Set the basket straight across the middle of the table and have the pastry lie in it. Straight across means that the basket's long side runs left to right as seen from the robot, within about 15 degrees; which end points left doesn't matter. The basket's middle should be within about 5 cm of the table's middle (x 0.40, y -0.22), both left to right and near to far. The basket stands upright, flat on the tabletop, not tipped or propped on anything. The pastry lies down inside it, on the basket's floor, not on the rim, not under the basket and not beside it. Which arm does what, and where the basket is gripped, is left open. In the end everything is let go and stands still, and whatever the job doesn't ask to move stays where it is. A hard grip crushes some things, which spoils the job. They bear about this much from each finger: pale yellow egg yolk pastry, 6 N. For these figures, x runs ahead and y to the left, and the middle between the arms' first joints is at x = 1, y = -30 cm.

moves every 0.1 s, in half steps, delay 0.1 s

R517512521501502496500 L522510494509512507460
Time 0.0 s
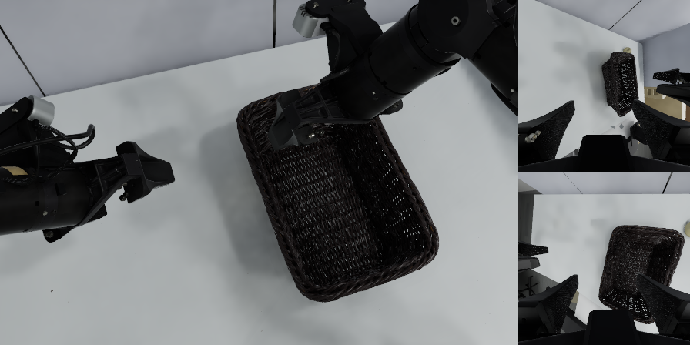C565 R512634328455589503578538550100 L464638310552577537579440514100

R534522543504506493500 L547520486517524513460
R547532561505508491500 L565524483524534519470
R551532570507508490500 L572520481529540523489
R552528575509506490500 L571514483533540524500
R550526574511506491500 L571512483533540522500
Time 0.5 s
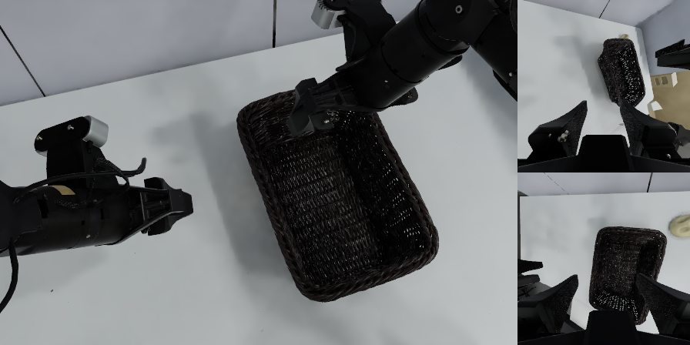C565 R519640336460592504582534545100 L474644306551579534585447495056

R550526574511506491500 L571512483533540522500
R550526574511506491500 L571512484533540522500
R552526575510506488500 L571512484533540522500
R552526575510506488500 L571514484533538522500
R552526573510506488500 L571518484533538522500
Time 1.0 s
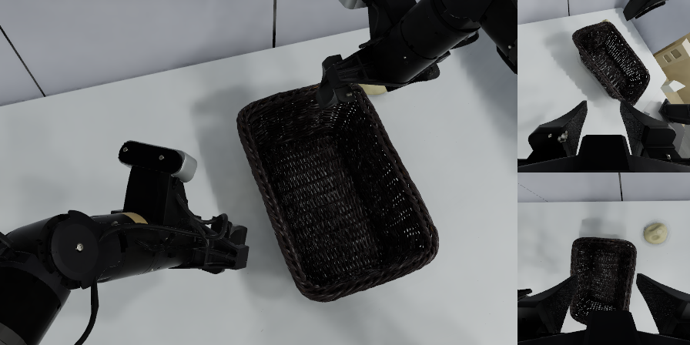C565 R529647349467594509587527542100 L488649302550579535585464462056

R553526571510506488500 L571522483531538521500
R554526573510506488500 L571524483530540521500
R554526573510504488500 L571526483530540521500
R554526573510504488500 L571526484530540521500
R555526571510506488500 L571526484530538521500
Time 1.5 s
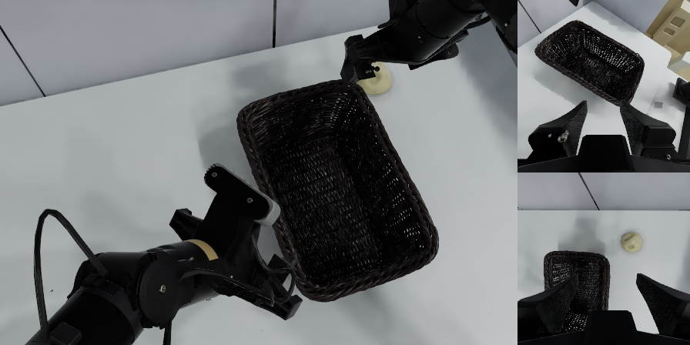C565 R539655363474596514591519537100 L503654298549579537574485435056

R553528569510506488500 L571526483531538523500
R554530567508506488500 L573524483531540521500
R553536565508506488500 L575522484531540521500
R553540563508506488500 L576518488530540519500
R537526539505504491500 L555504495524526511500
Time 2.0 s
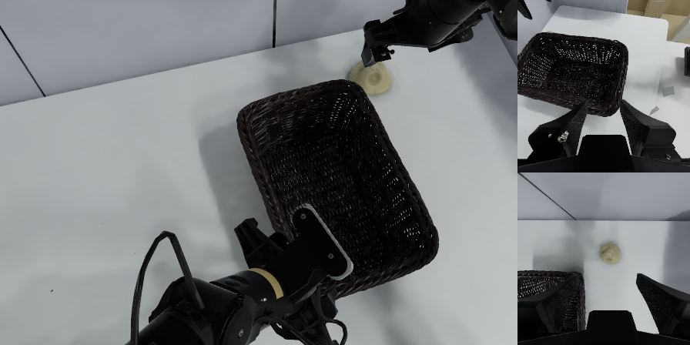C565 R549663376482597519594511533100 L516662293546581537554508416056

R530526535507504491500 L551502497522524510500
R524526532507504491500 L551502497521522508500
R522528533508504492500 L553502496521522508500
R517518528508504494500 L540498499515516504500
R514514523507504496500 L527492501510508501500
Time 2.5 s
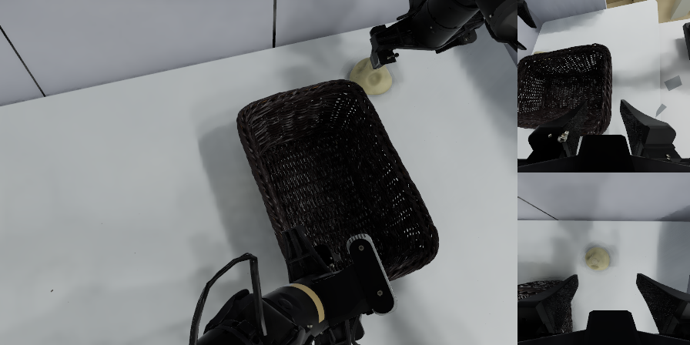C565 R554671381488597520595506531100 L525665291545581538537522410056

R512514518507504496500 L515488504507504498500
R510514515507504496500 L513486506505502495500
R509516511505502497500 L513486506505502495500
R508516508503502497500 L513486506505500495500
R508516508 L512488503
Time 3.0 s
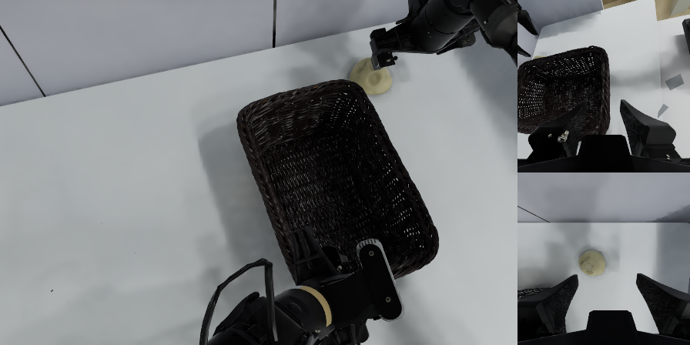C565 R555675383490597523596503529100 L526665291545580539534525409056

R508516508 L508492500
R509516507503502497500 L504496501
R507510506
R507504506
R505500505
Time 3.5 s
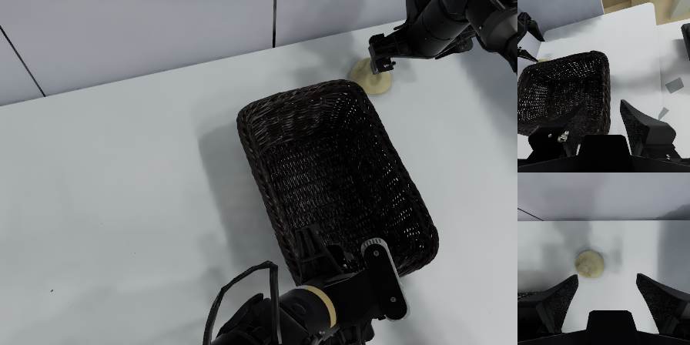C565 R556678384491597523596502529100 L528664292546579540535526410056

R505498505
R505498505
R505498504
R503498503
R503498503
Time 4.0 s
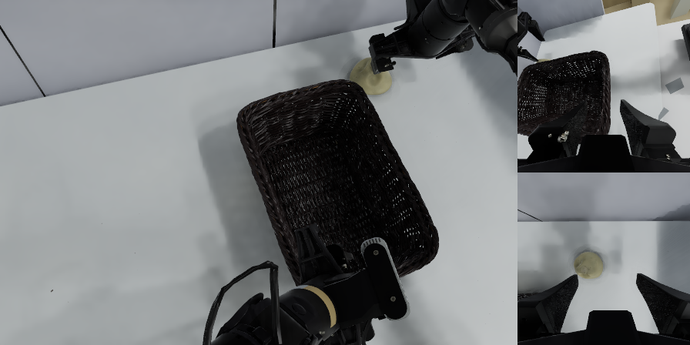C565 R556679384492597523596501528100 L528664292546579540535526410056

R502496501
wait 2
L515510506
L532522513
L538534519
L534538518
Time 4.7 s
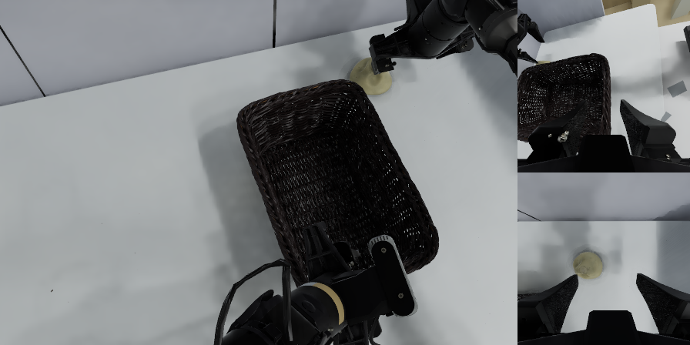C565 R556679384492597524596501528100 L531666293546579541535526410056

L527534516
L516520511
L512516508
L510516507
L510518509
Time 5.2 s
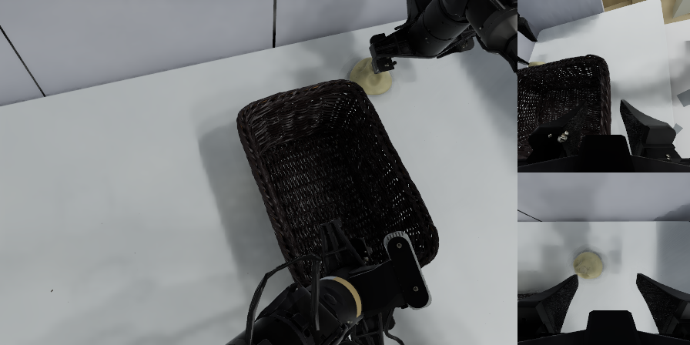C565 R556678384492597524596501528100 L535671296546579540535526410056

L510518509
L508516508
L509516507
L509514507
L505510504
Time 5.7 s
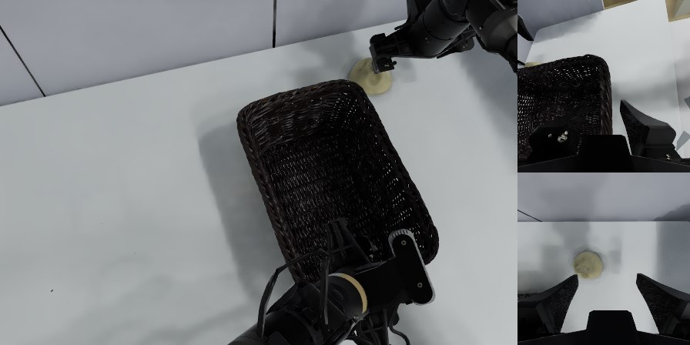C565 R556678384492597524596501528100 L537674297546579540535526410056

L501506502
hold
hold
hold
L500502500500502500460
L500502500500502500460
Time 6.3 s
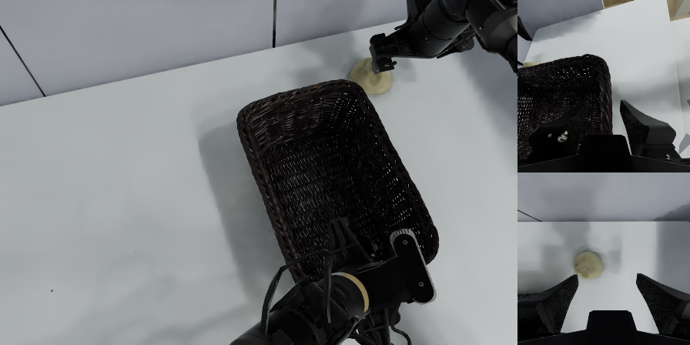C565 R556678384492597524596501528100 L538675298546579540535526410049

L500502500500500500460
L498502501498500499477
L498502501498498499489
L498502501498500499489
L498502501498498499489
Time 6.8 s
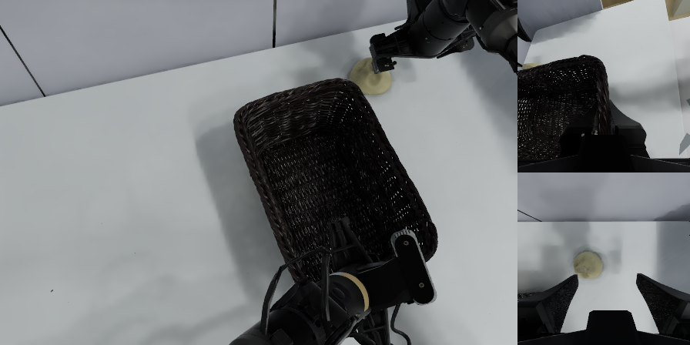C565 R556678384492597524596501528100 L538675298546579540534526410012

hold
hold
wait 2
L498476499
L498450499
L498454499
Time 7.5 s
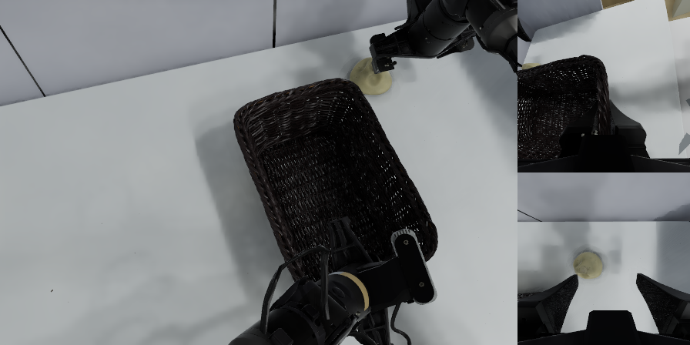C565 R556678384492597524596501528100 L538675298546580539534525409012

L498460499
L501466502
L501470504506504500490
L501470504506504500490
L501470504506504500490
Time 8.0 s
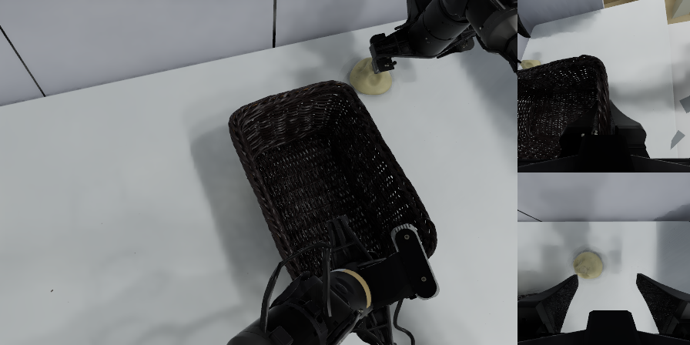C565 R556678384492597524596501528100 L538673297545581538536522409012

L503472505507504498490
L505476505509504498490
L506480508509504498490
L507484506507504498490
L507490504
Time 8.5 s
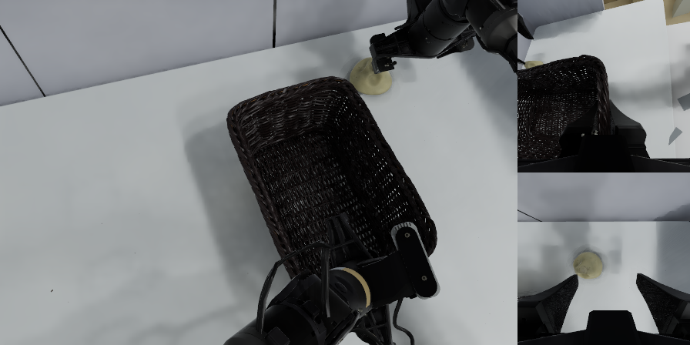C565 R556678384492597524596501528100 L537671297545581538535523409012

L505494504
L506494502
L504496501
hold
hold
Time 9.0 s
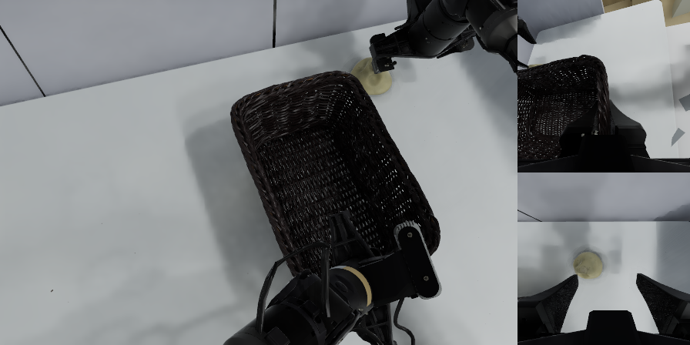C565 R556678384492597524596501528100 L538670298545580539534525409012

hold
hold
L493500504500482500490
L485500510500466500490
L479500517500452500490
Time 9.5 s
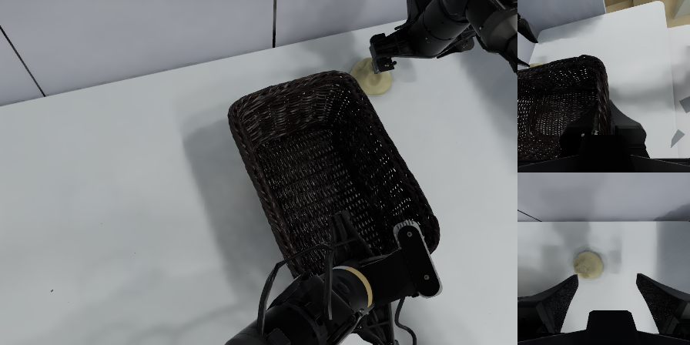C565 R556678384492597524596501528100 L537670298544580541538525411012

L471504521499450502490
L463508523499448504490
L457512527498448506490
L450516530498446508490
L445522532495446509490
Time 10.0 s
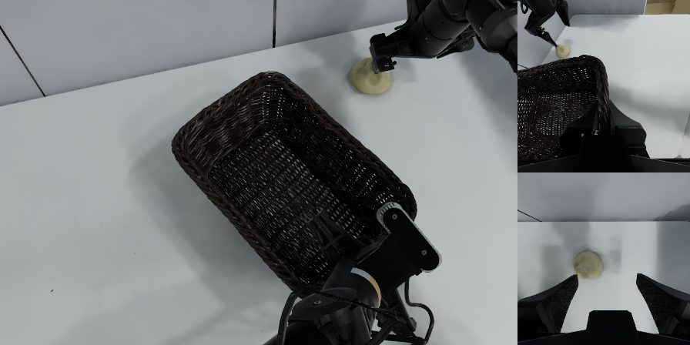C565 R556678384492597524596501528100 L533667303530577556567524430012

L437528532495444511490
L432530535495444511490
L425528537496444513490
L420526540496444513490
R482498491 L412526542496442513490
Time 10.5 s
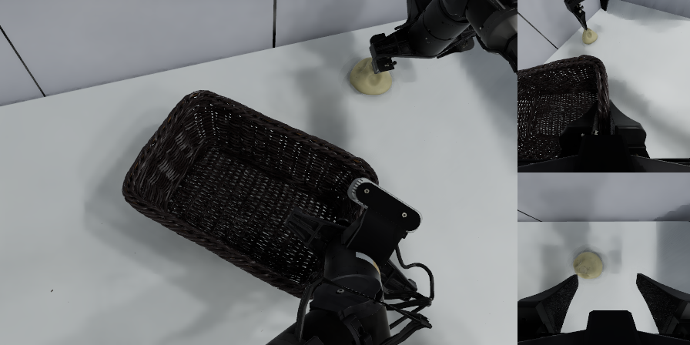C565 R556678384492597524596501528100 L526666310511578562587522456012

R463494483 L405526544496442513490
R448492477 L394532543496440515490
R433490471 L391536542496440515490
R448492479 L395542535496446515490
R468496487 L403542529494452515490
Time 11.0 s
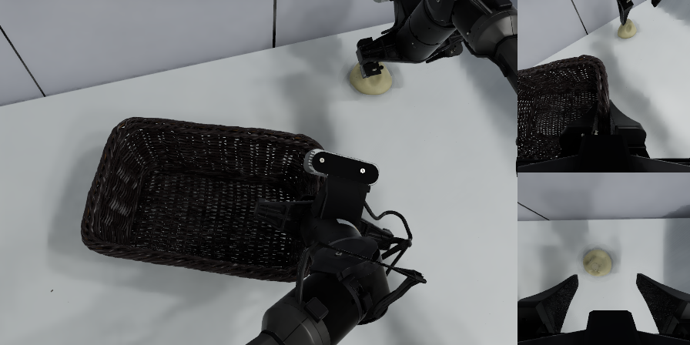C565 R550677381492597524596501527100 L513668319490579561597521489012

R487498496 L413540521493460517490
R494500498 L433534508493472517490
R496500499 L441534502494476515490
R496500499 L445536497494478515490
R496500499 L445538497494478515490
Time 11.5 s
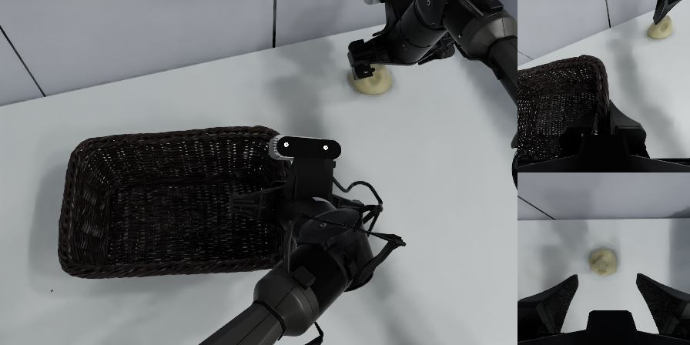C565 R548677380492597524596501527100 L504671324479579558598521506012

R494500498 L445536497494480515490
R496500499 L447534498494480515490
R496500499 L449532498494482515490
L449532498494480515490
L449536496494480515490
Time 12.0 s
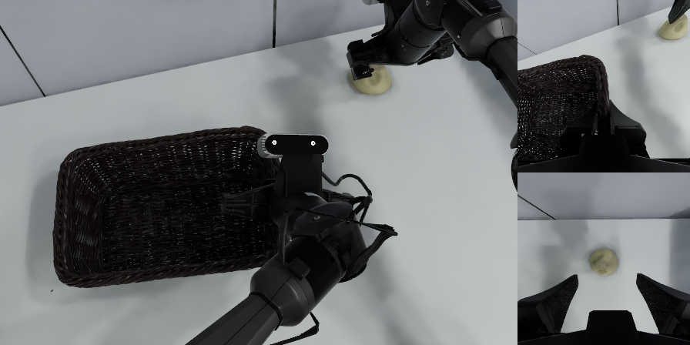C565 R548677380492597524596501528100 L501672326476579556597521512012

L452534493494482515490
L457532490494486515490
L460530489494486513490
L462530487494488513490
L462530487494488513490
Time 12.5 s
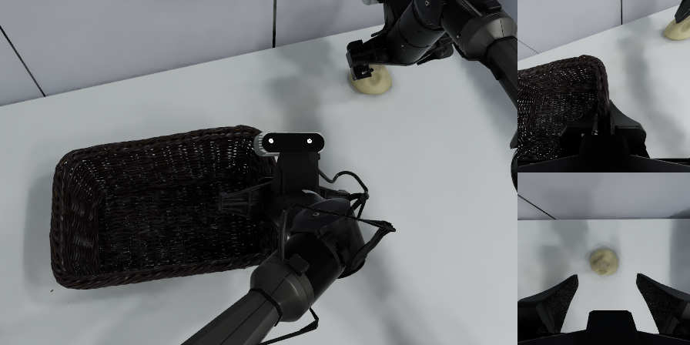C565 R547677380492597524596501528100 L500673326474579556596522514012

L462530487492488512490
L466528486492488512490
L476522489493492509490
L488510492496496505490
L493510496
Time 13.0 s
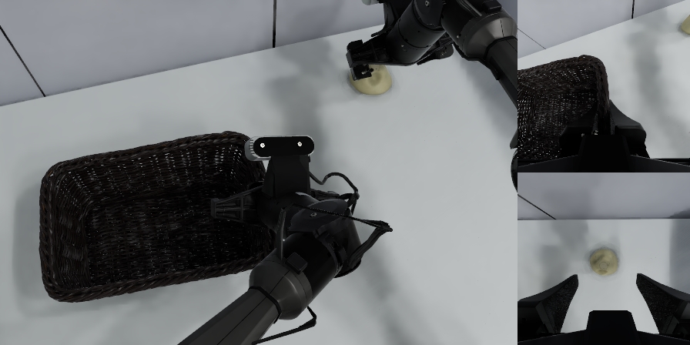C565 R547677380492597524596501528100 L496675326468578553595526520012

L495510495
L497510495
L497508495
L497508497
L497508497
L499506498
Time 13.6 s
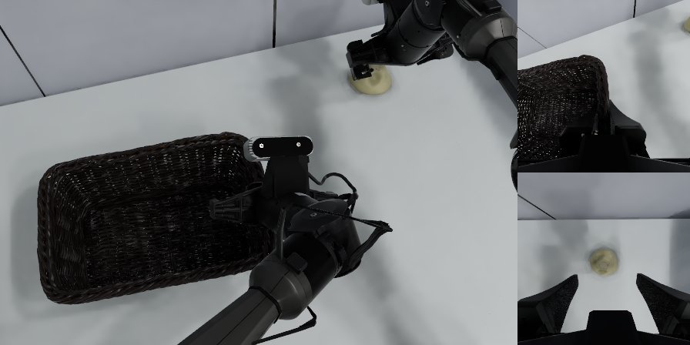C565 R547677380492597524596501528100 L495675325467578553594526520012

L499506498
L499506498
L498506499
L499506498
L499504498
L501504498
L498504499
L500504500
L500504500
L501504498
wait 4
R494524507500500500486 L500504500500500500540
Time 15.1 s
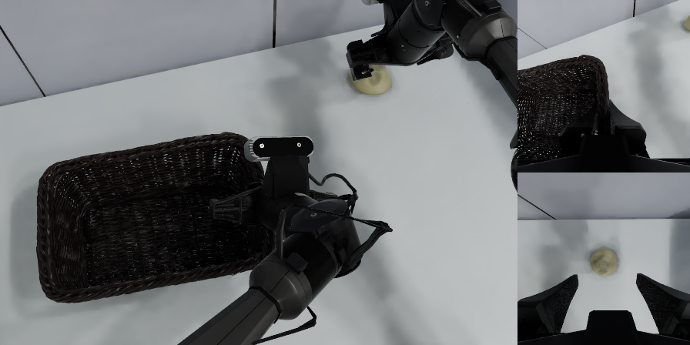C565 R547677380492597524596501528100 L495675325467578553594527519012

R486548513500500500486 L500502500500500500540
R485570517500500500493 L502498501501500498540
R486584519 L510480509506500493532
R490572520 L521454500508500492518
R495556519 L529428492510500493507
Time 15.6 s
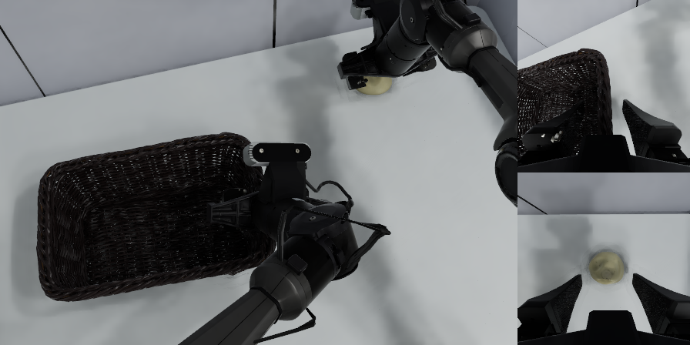C565 R545688381492597523596501528087 L493678324464578551593532518068

R496534515 L530422490510500494500
R497516512 L524404482513502491500
R498514506 L515390475514504487500
R499514502 L512402478512502487500
R499514502 L489424474510502486500
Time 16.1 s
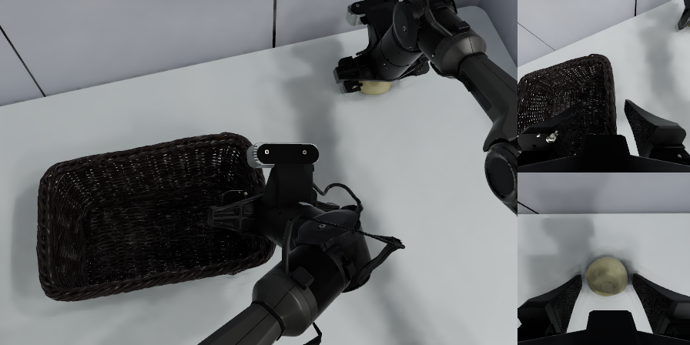C565 R545691383492597525596501528087 L494668320464577552593532518071

R500514500 L465444468507500483500
R501514498 L450452463505500481500
R501512496 L447450468508500479500
R501512496 L440450471508498477500
R501512496 L440450471506498477500
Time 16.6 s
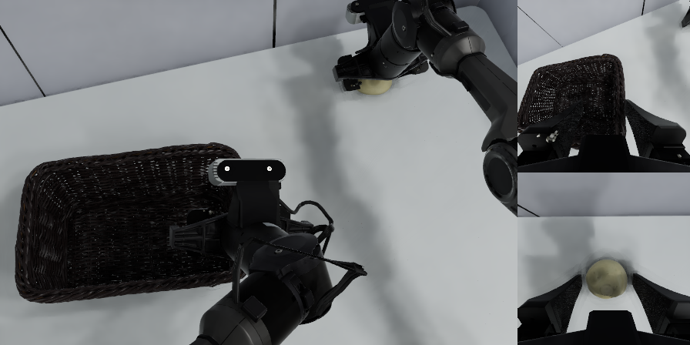C565 R545691384492596526596501528087 L484663311467579551594529517072

R501510496 L446452470506498477500
R502510494 L450454470506500477500
R502510494 L449456467506500477500
R502510494 L449456467506502477500
R502510494 L449456467506502477500
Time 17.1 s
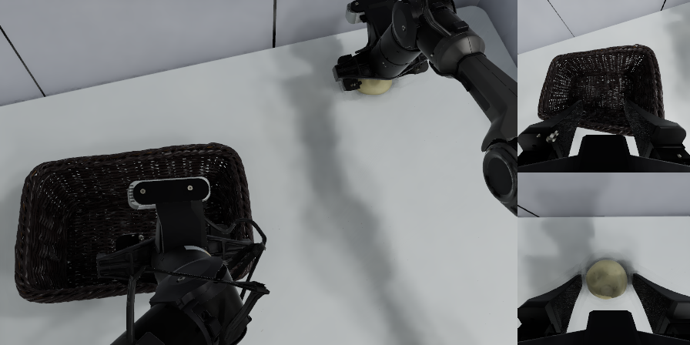C565 R545691384492596526596501528087 L468659302471583549596522520072

R501508496 L448456469506502479500
R501508496 L448456469508502479500
R501508496 L448458469508502479500
R501508496 L448458469508502479500
R501508496 L448458471508502479500
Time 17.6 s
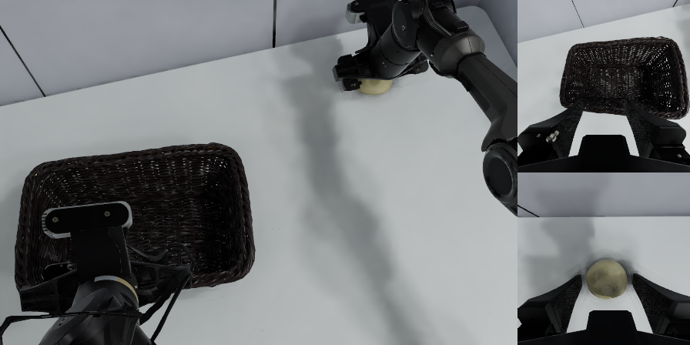C565 R545691384492596526596501528087 L453655292478586546597514521072

R501508496 L473462486509502484500
R501508496 L476462489511504484500
R501508496 L478462490511502484500
R501508496 L474462489510502486500
R501508496 L488466497511502489500
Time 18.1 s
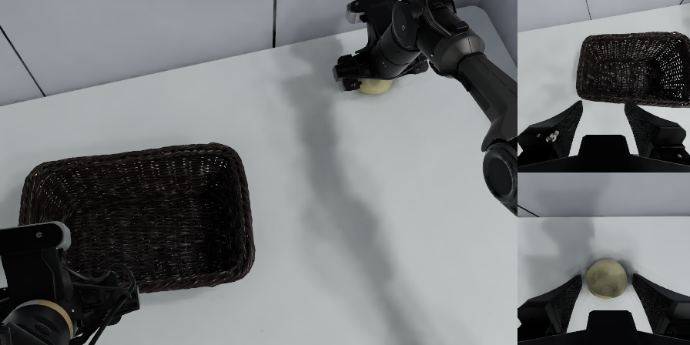C565 R545691384492596526596501528087 L443653286483588544597508521072

R501508496 L491466502513502489500
R501508496 L491466504513502489500
R501508496 L491466504513502489500
R501508496 L495466505513502491500
R501508496 L496466507515502492500
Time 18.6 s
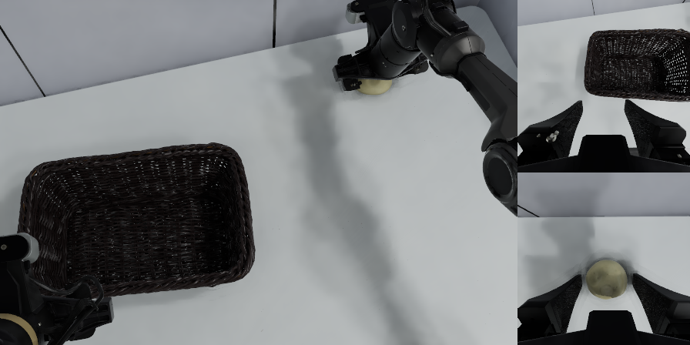C565 R545691384492596526596501528087 L438652282486589542598506520072

R501508496 L496466507515502492500
R501508496 L496466507515500492500
R501508496 L497466510515500492500
R501508496 L501468513514500494500
R501508496 L506468514514502494500
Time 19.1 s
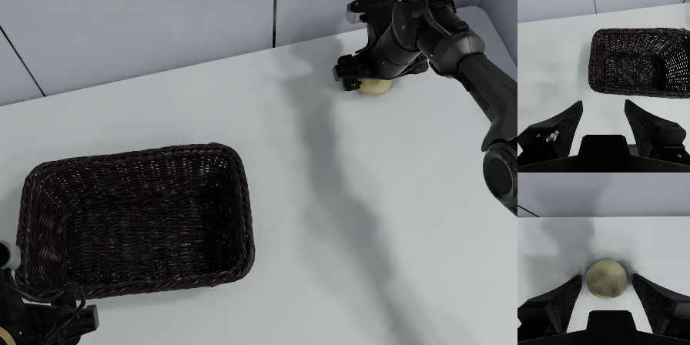C565 R545691384492596526596501528087 L435651280488590542598504520072

R501508496 L508470517514500494500
R501508496 L508470517514500494500
R501508496 L508470517516500496500
R501508496 L508470517516500496500
R501508496 L506474514514500496500
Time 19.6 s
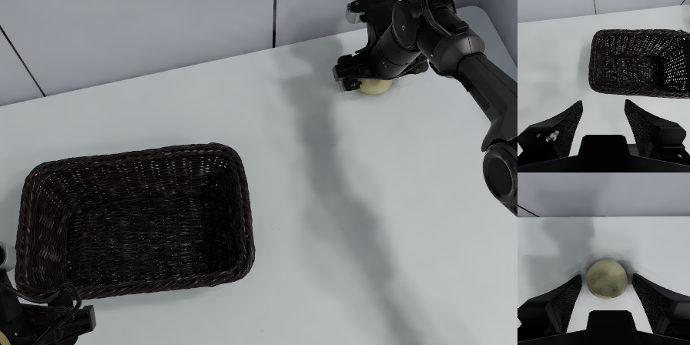C565 R545691384492596526596501528087 L435650281489589544598502520072

R501508496 L505482512509500496500
R501508496 L504488509
R501508496 L503492505
R501508496 L501494504
R501508496 L499496502
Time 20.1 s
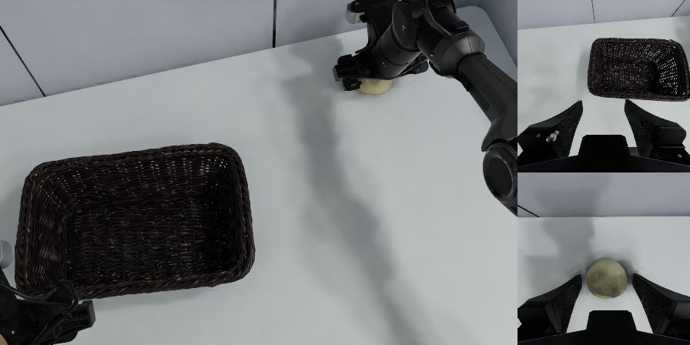C565 R545691384492596526596501528087 L436648282490587548598500520072

R501508496
R501508496
R501508496
R501506496498500499474
R501502496498500499474
R500502494496500499487
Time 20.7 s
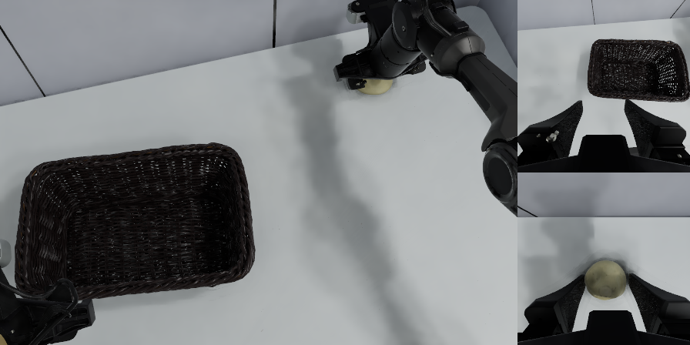C565 R545692385493596527596499528069 L436648282490587548598500520072

R498494491
R499496489
R499498489
R499486489498500501500
R499474489
R499456487499500502500
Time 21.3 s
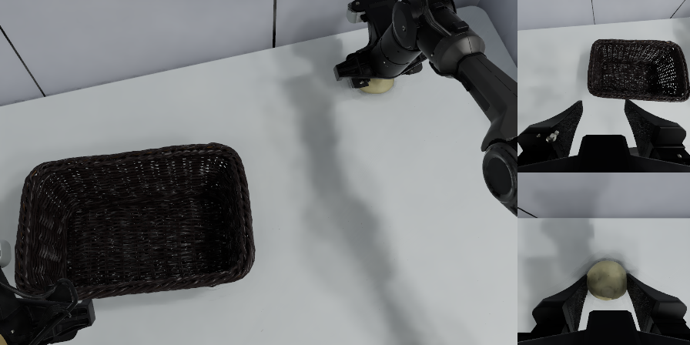C565 R545692385493596527596499528062 L436648282490587548598500520072

R499438487
R499416489503500503500
R497394495509500505500
R495402505511500505500
R493420509511500505500
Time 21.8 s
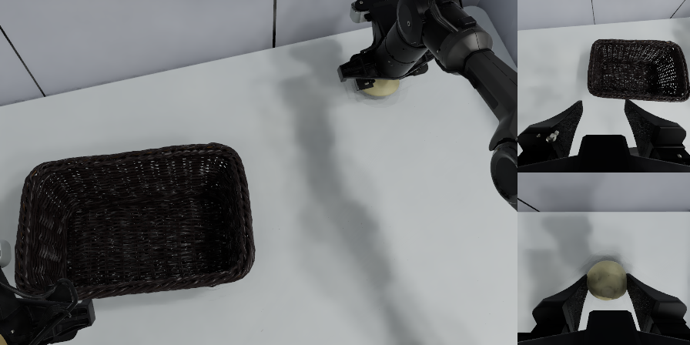C565 R546687382494597524596499528062 L436648282490587548598500520072

R494440507509500505500
R493446509509500505500
R493446509509500505500
R493446510509500505500
R493454509507500504500
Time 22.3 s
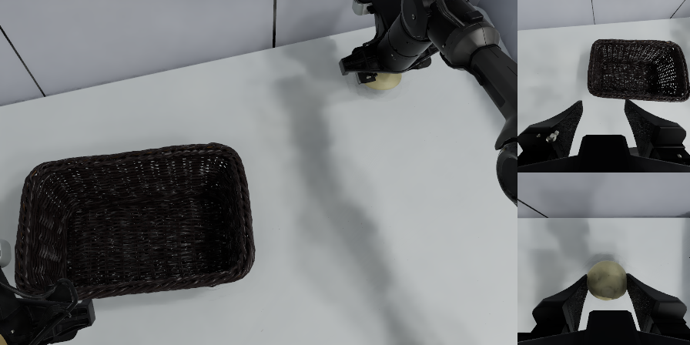C565 R546683382493596525596500528062 L436648282490587548598500520072

R495470505
R497484503
R498494501
hold
hold
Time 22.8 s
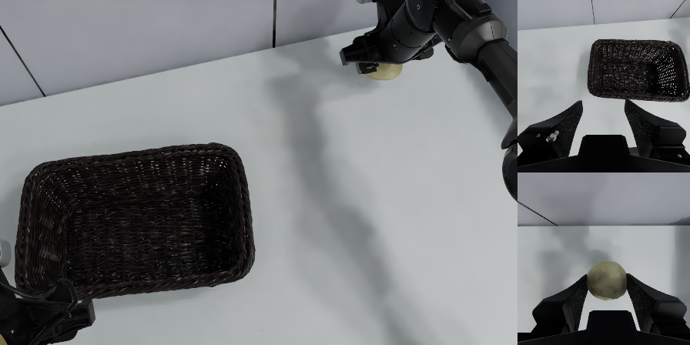C565 R545678383492596528596500528062 L436648282490587548598500520072

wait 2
R481490484
R464478467502498501500
R449468453
R444466449506498500500
R447466452506498500500
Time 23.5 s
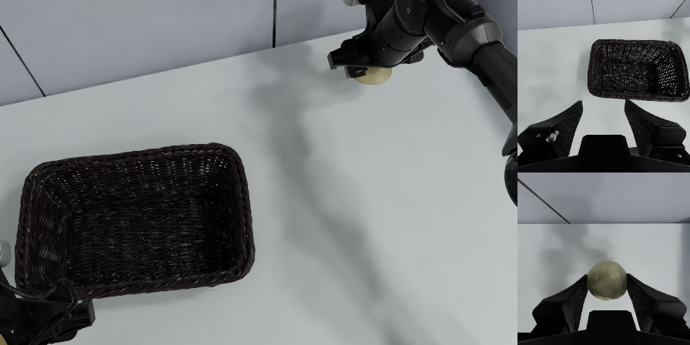C565 R539674377490596528596502529062 L436648282490587548598500520072

R450468455508498500500
R452468456506498500500
R452468456506498500500
R450468455506498500500
R450470455506498500500
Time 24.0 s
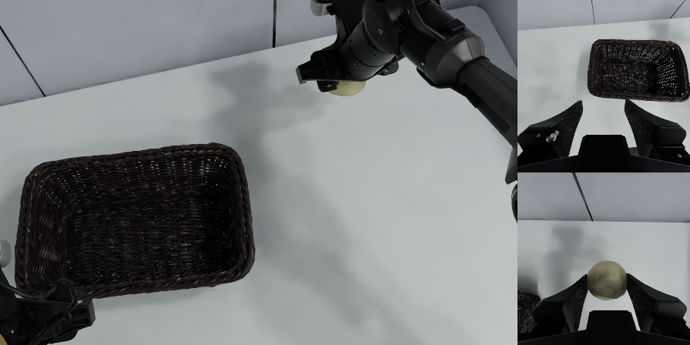C565 R527666367488594531595502531062 L436648282490587548598500520072

R450470455506498500500
R451470453507498498500
R451474451507500498500
R449476451505500497500
R450482449505500497500
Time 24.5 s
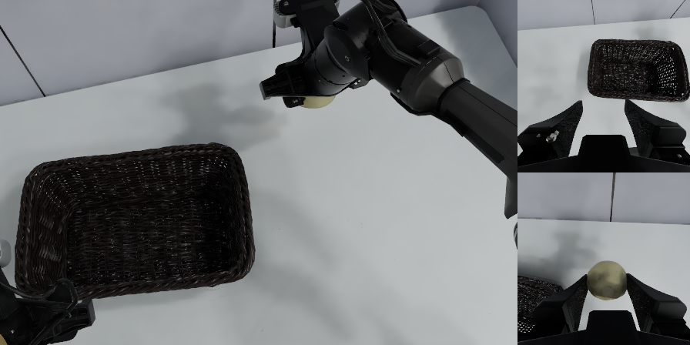C565 R514658357486593535594501533062 L436648282490587548598500520072

R452488447505498497500
R451490447
R451494447504498499500
R449500446
R449502446505498497500
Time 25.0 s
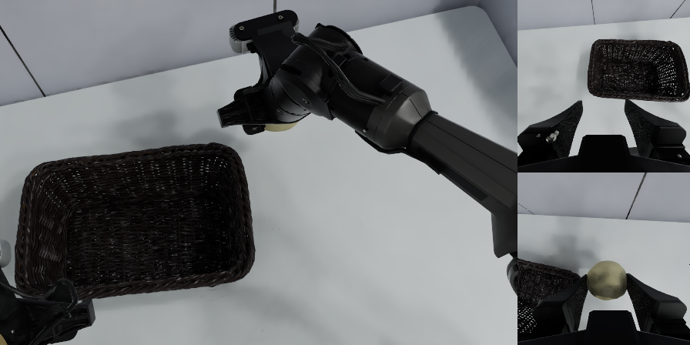C565 R501654346485592537594501535062 L436648282490587548598500520072

R448506448507498498500
R448508448507498498500
R450510449507498498500
R447512450505498497500
R446514450505498497500
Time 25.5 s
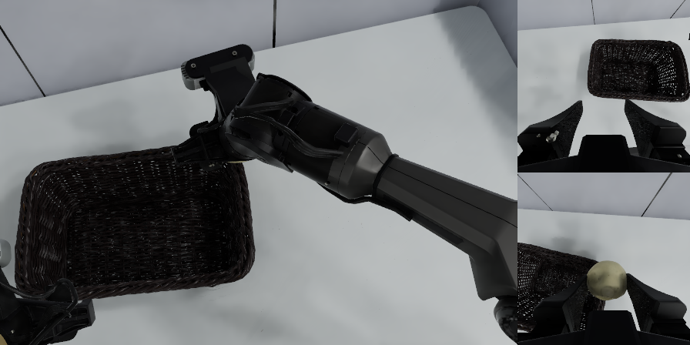C565 R489653334483590540593501537062 L436648282490587548598500520072

R445514451505498497500
R445510451507500498500
R443508453507500498500
R444514455505500497500
R444522455
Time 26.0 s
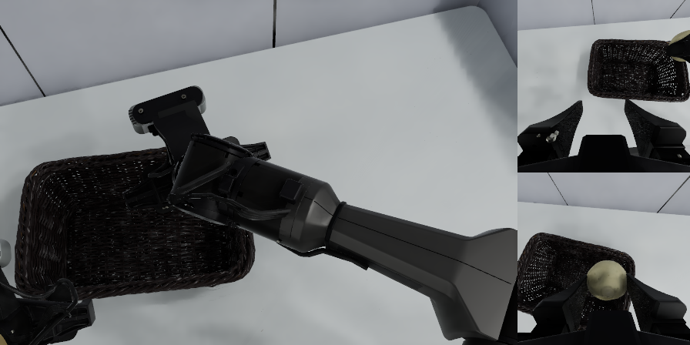C565 R476654322482589542592501539062 L436648282490587548598500520072

R451542466500500494500
R458558474498500493500
R472576490492500492500
R482586499488502490500
R492590508486502490500
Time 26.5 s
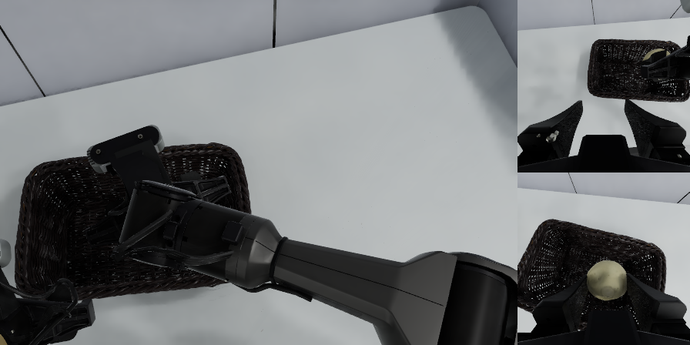C565 R466663315483590540592500540062 L436648282490587548598500520072

R498588514484504489500
R504564516488502490500
R508556517490502493500
R508550517491502493500
R506548516491502493500
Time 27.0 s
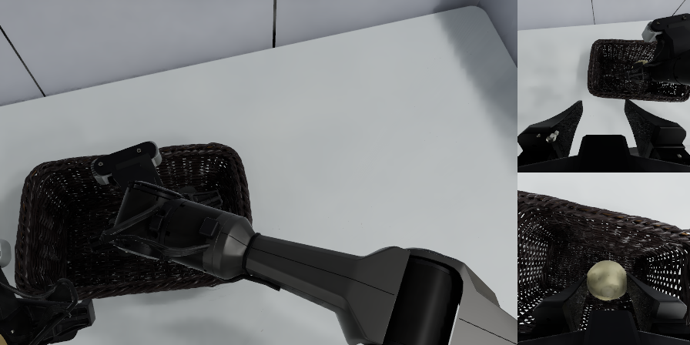C565 R464677315488594531593499538062 L436648282490587548598500520072

R506546514493500494500
R509534511495500495500
R507528510495500495500
R505526512
R507528512
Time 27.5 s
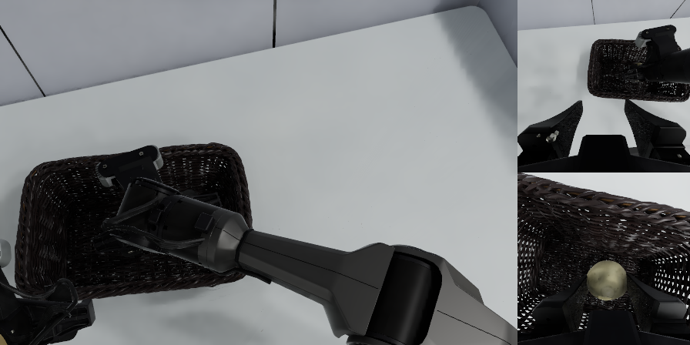C565 R464683316489596527593499538062 L436648282490587548598500520072

R509530513495502495500
R507530512495502495500
R507528512495502495500
R510522509
R510516509
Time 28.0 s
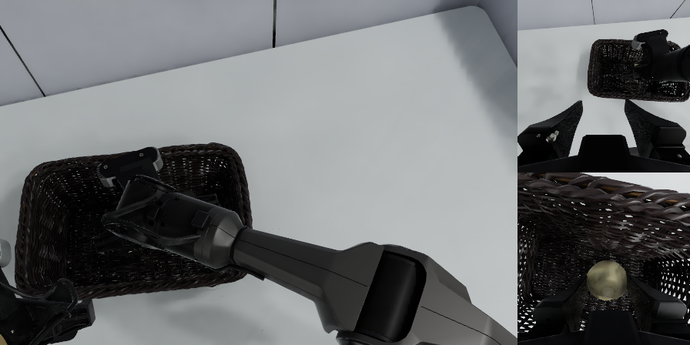C565 R463686317491596525593499537062 L436648282490587548598500520072

R510512509
R510510509
R510510509
R510510509
R508510508
R505506505
R503502503
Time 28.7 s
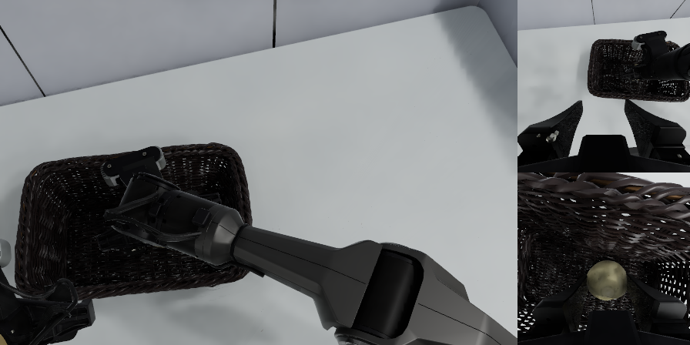C565 R464688317492597524593498537062 L436648282490587548598500520072

R500500500
hold
hold
R500498500500498500526
R500498500500500500526
R500500500500500500514
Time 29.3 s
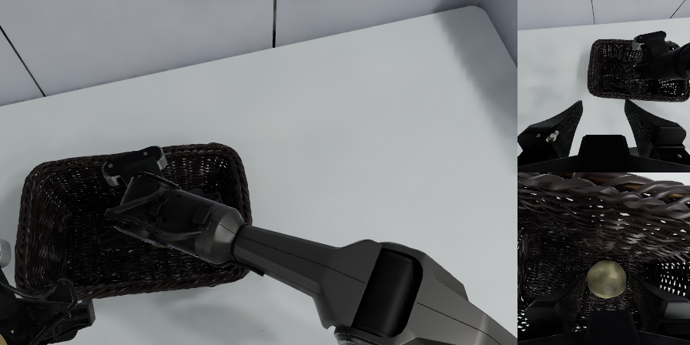C565 R465688318493597524593498537080 L436648282490587548598500520072

hold
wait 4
R502468494507500504500
R505438489513498506500
R505402483522498510500
R500378479527496514500
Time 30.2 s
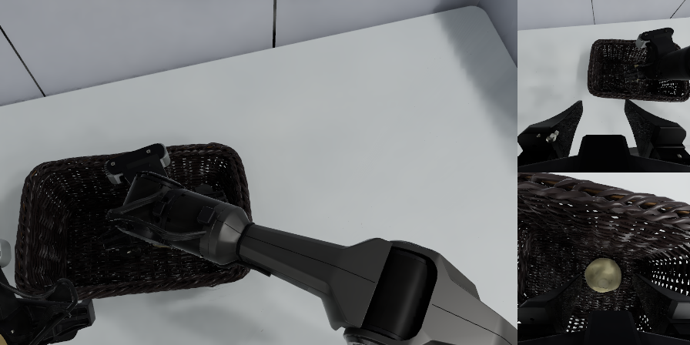C565 R467683317492596527593497537087 L436648282490587548598500520072

R497370474531494515500
R498368477531494515500
R500378479530496512500
R502386480528496512500
R502428486519498507500
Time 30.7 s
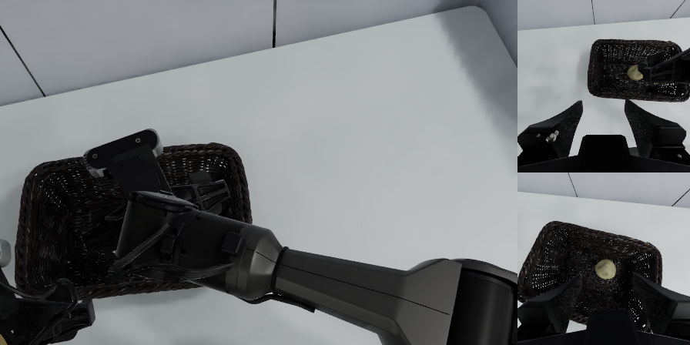C565 R466656313482588545592499539087 L436648282490587548598500520072

R503466490510498503500
R504494495
R503504497
R503502497
hold
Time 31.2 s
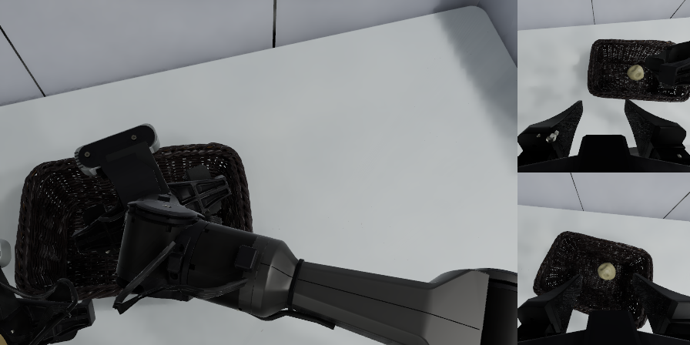C565 R466650312479585549592499540087 L436648282490587548598500520072

hold
hold
R499498498
hold
hold
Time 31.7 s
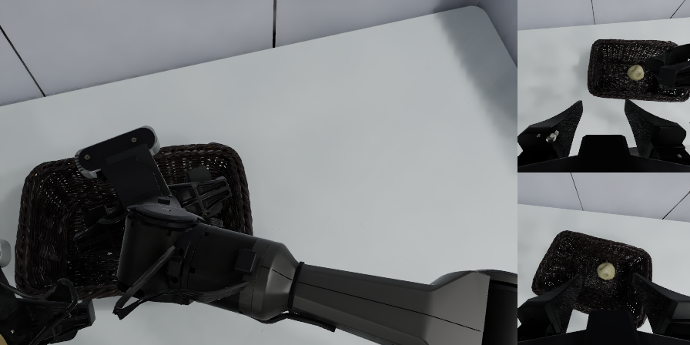C565 R466650312480584550592498540087 L436648282490587548598500520072

hold
hold
hold
hold
hold
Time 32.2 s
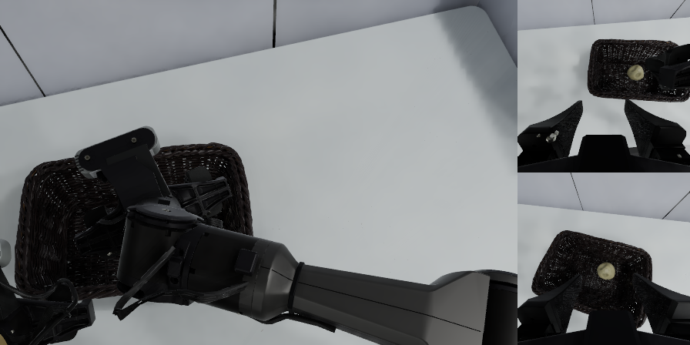C565 R466650312480584550592498540087 L436648282490587548598500520072

hold
hold
hold
hold
hold
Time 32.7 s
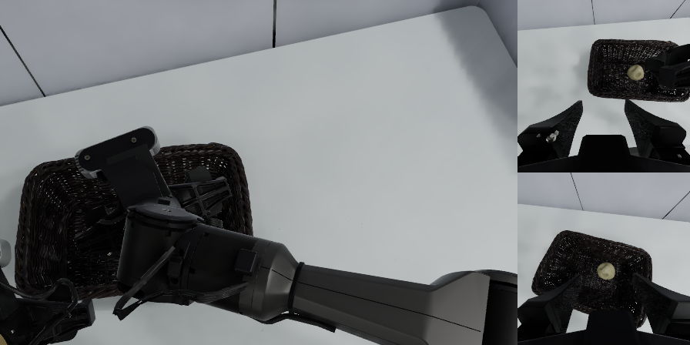C565 R466650312480584550592498540087 L436648282490587548598500520072

done
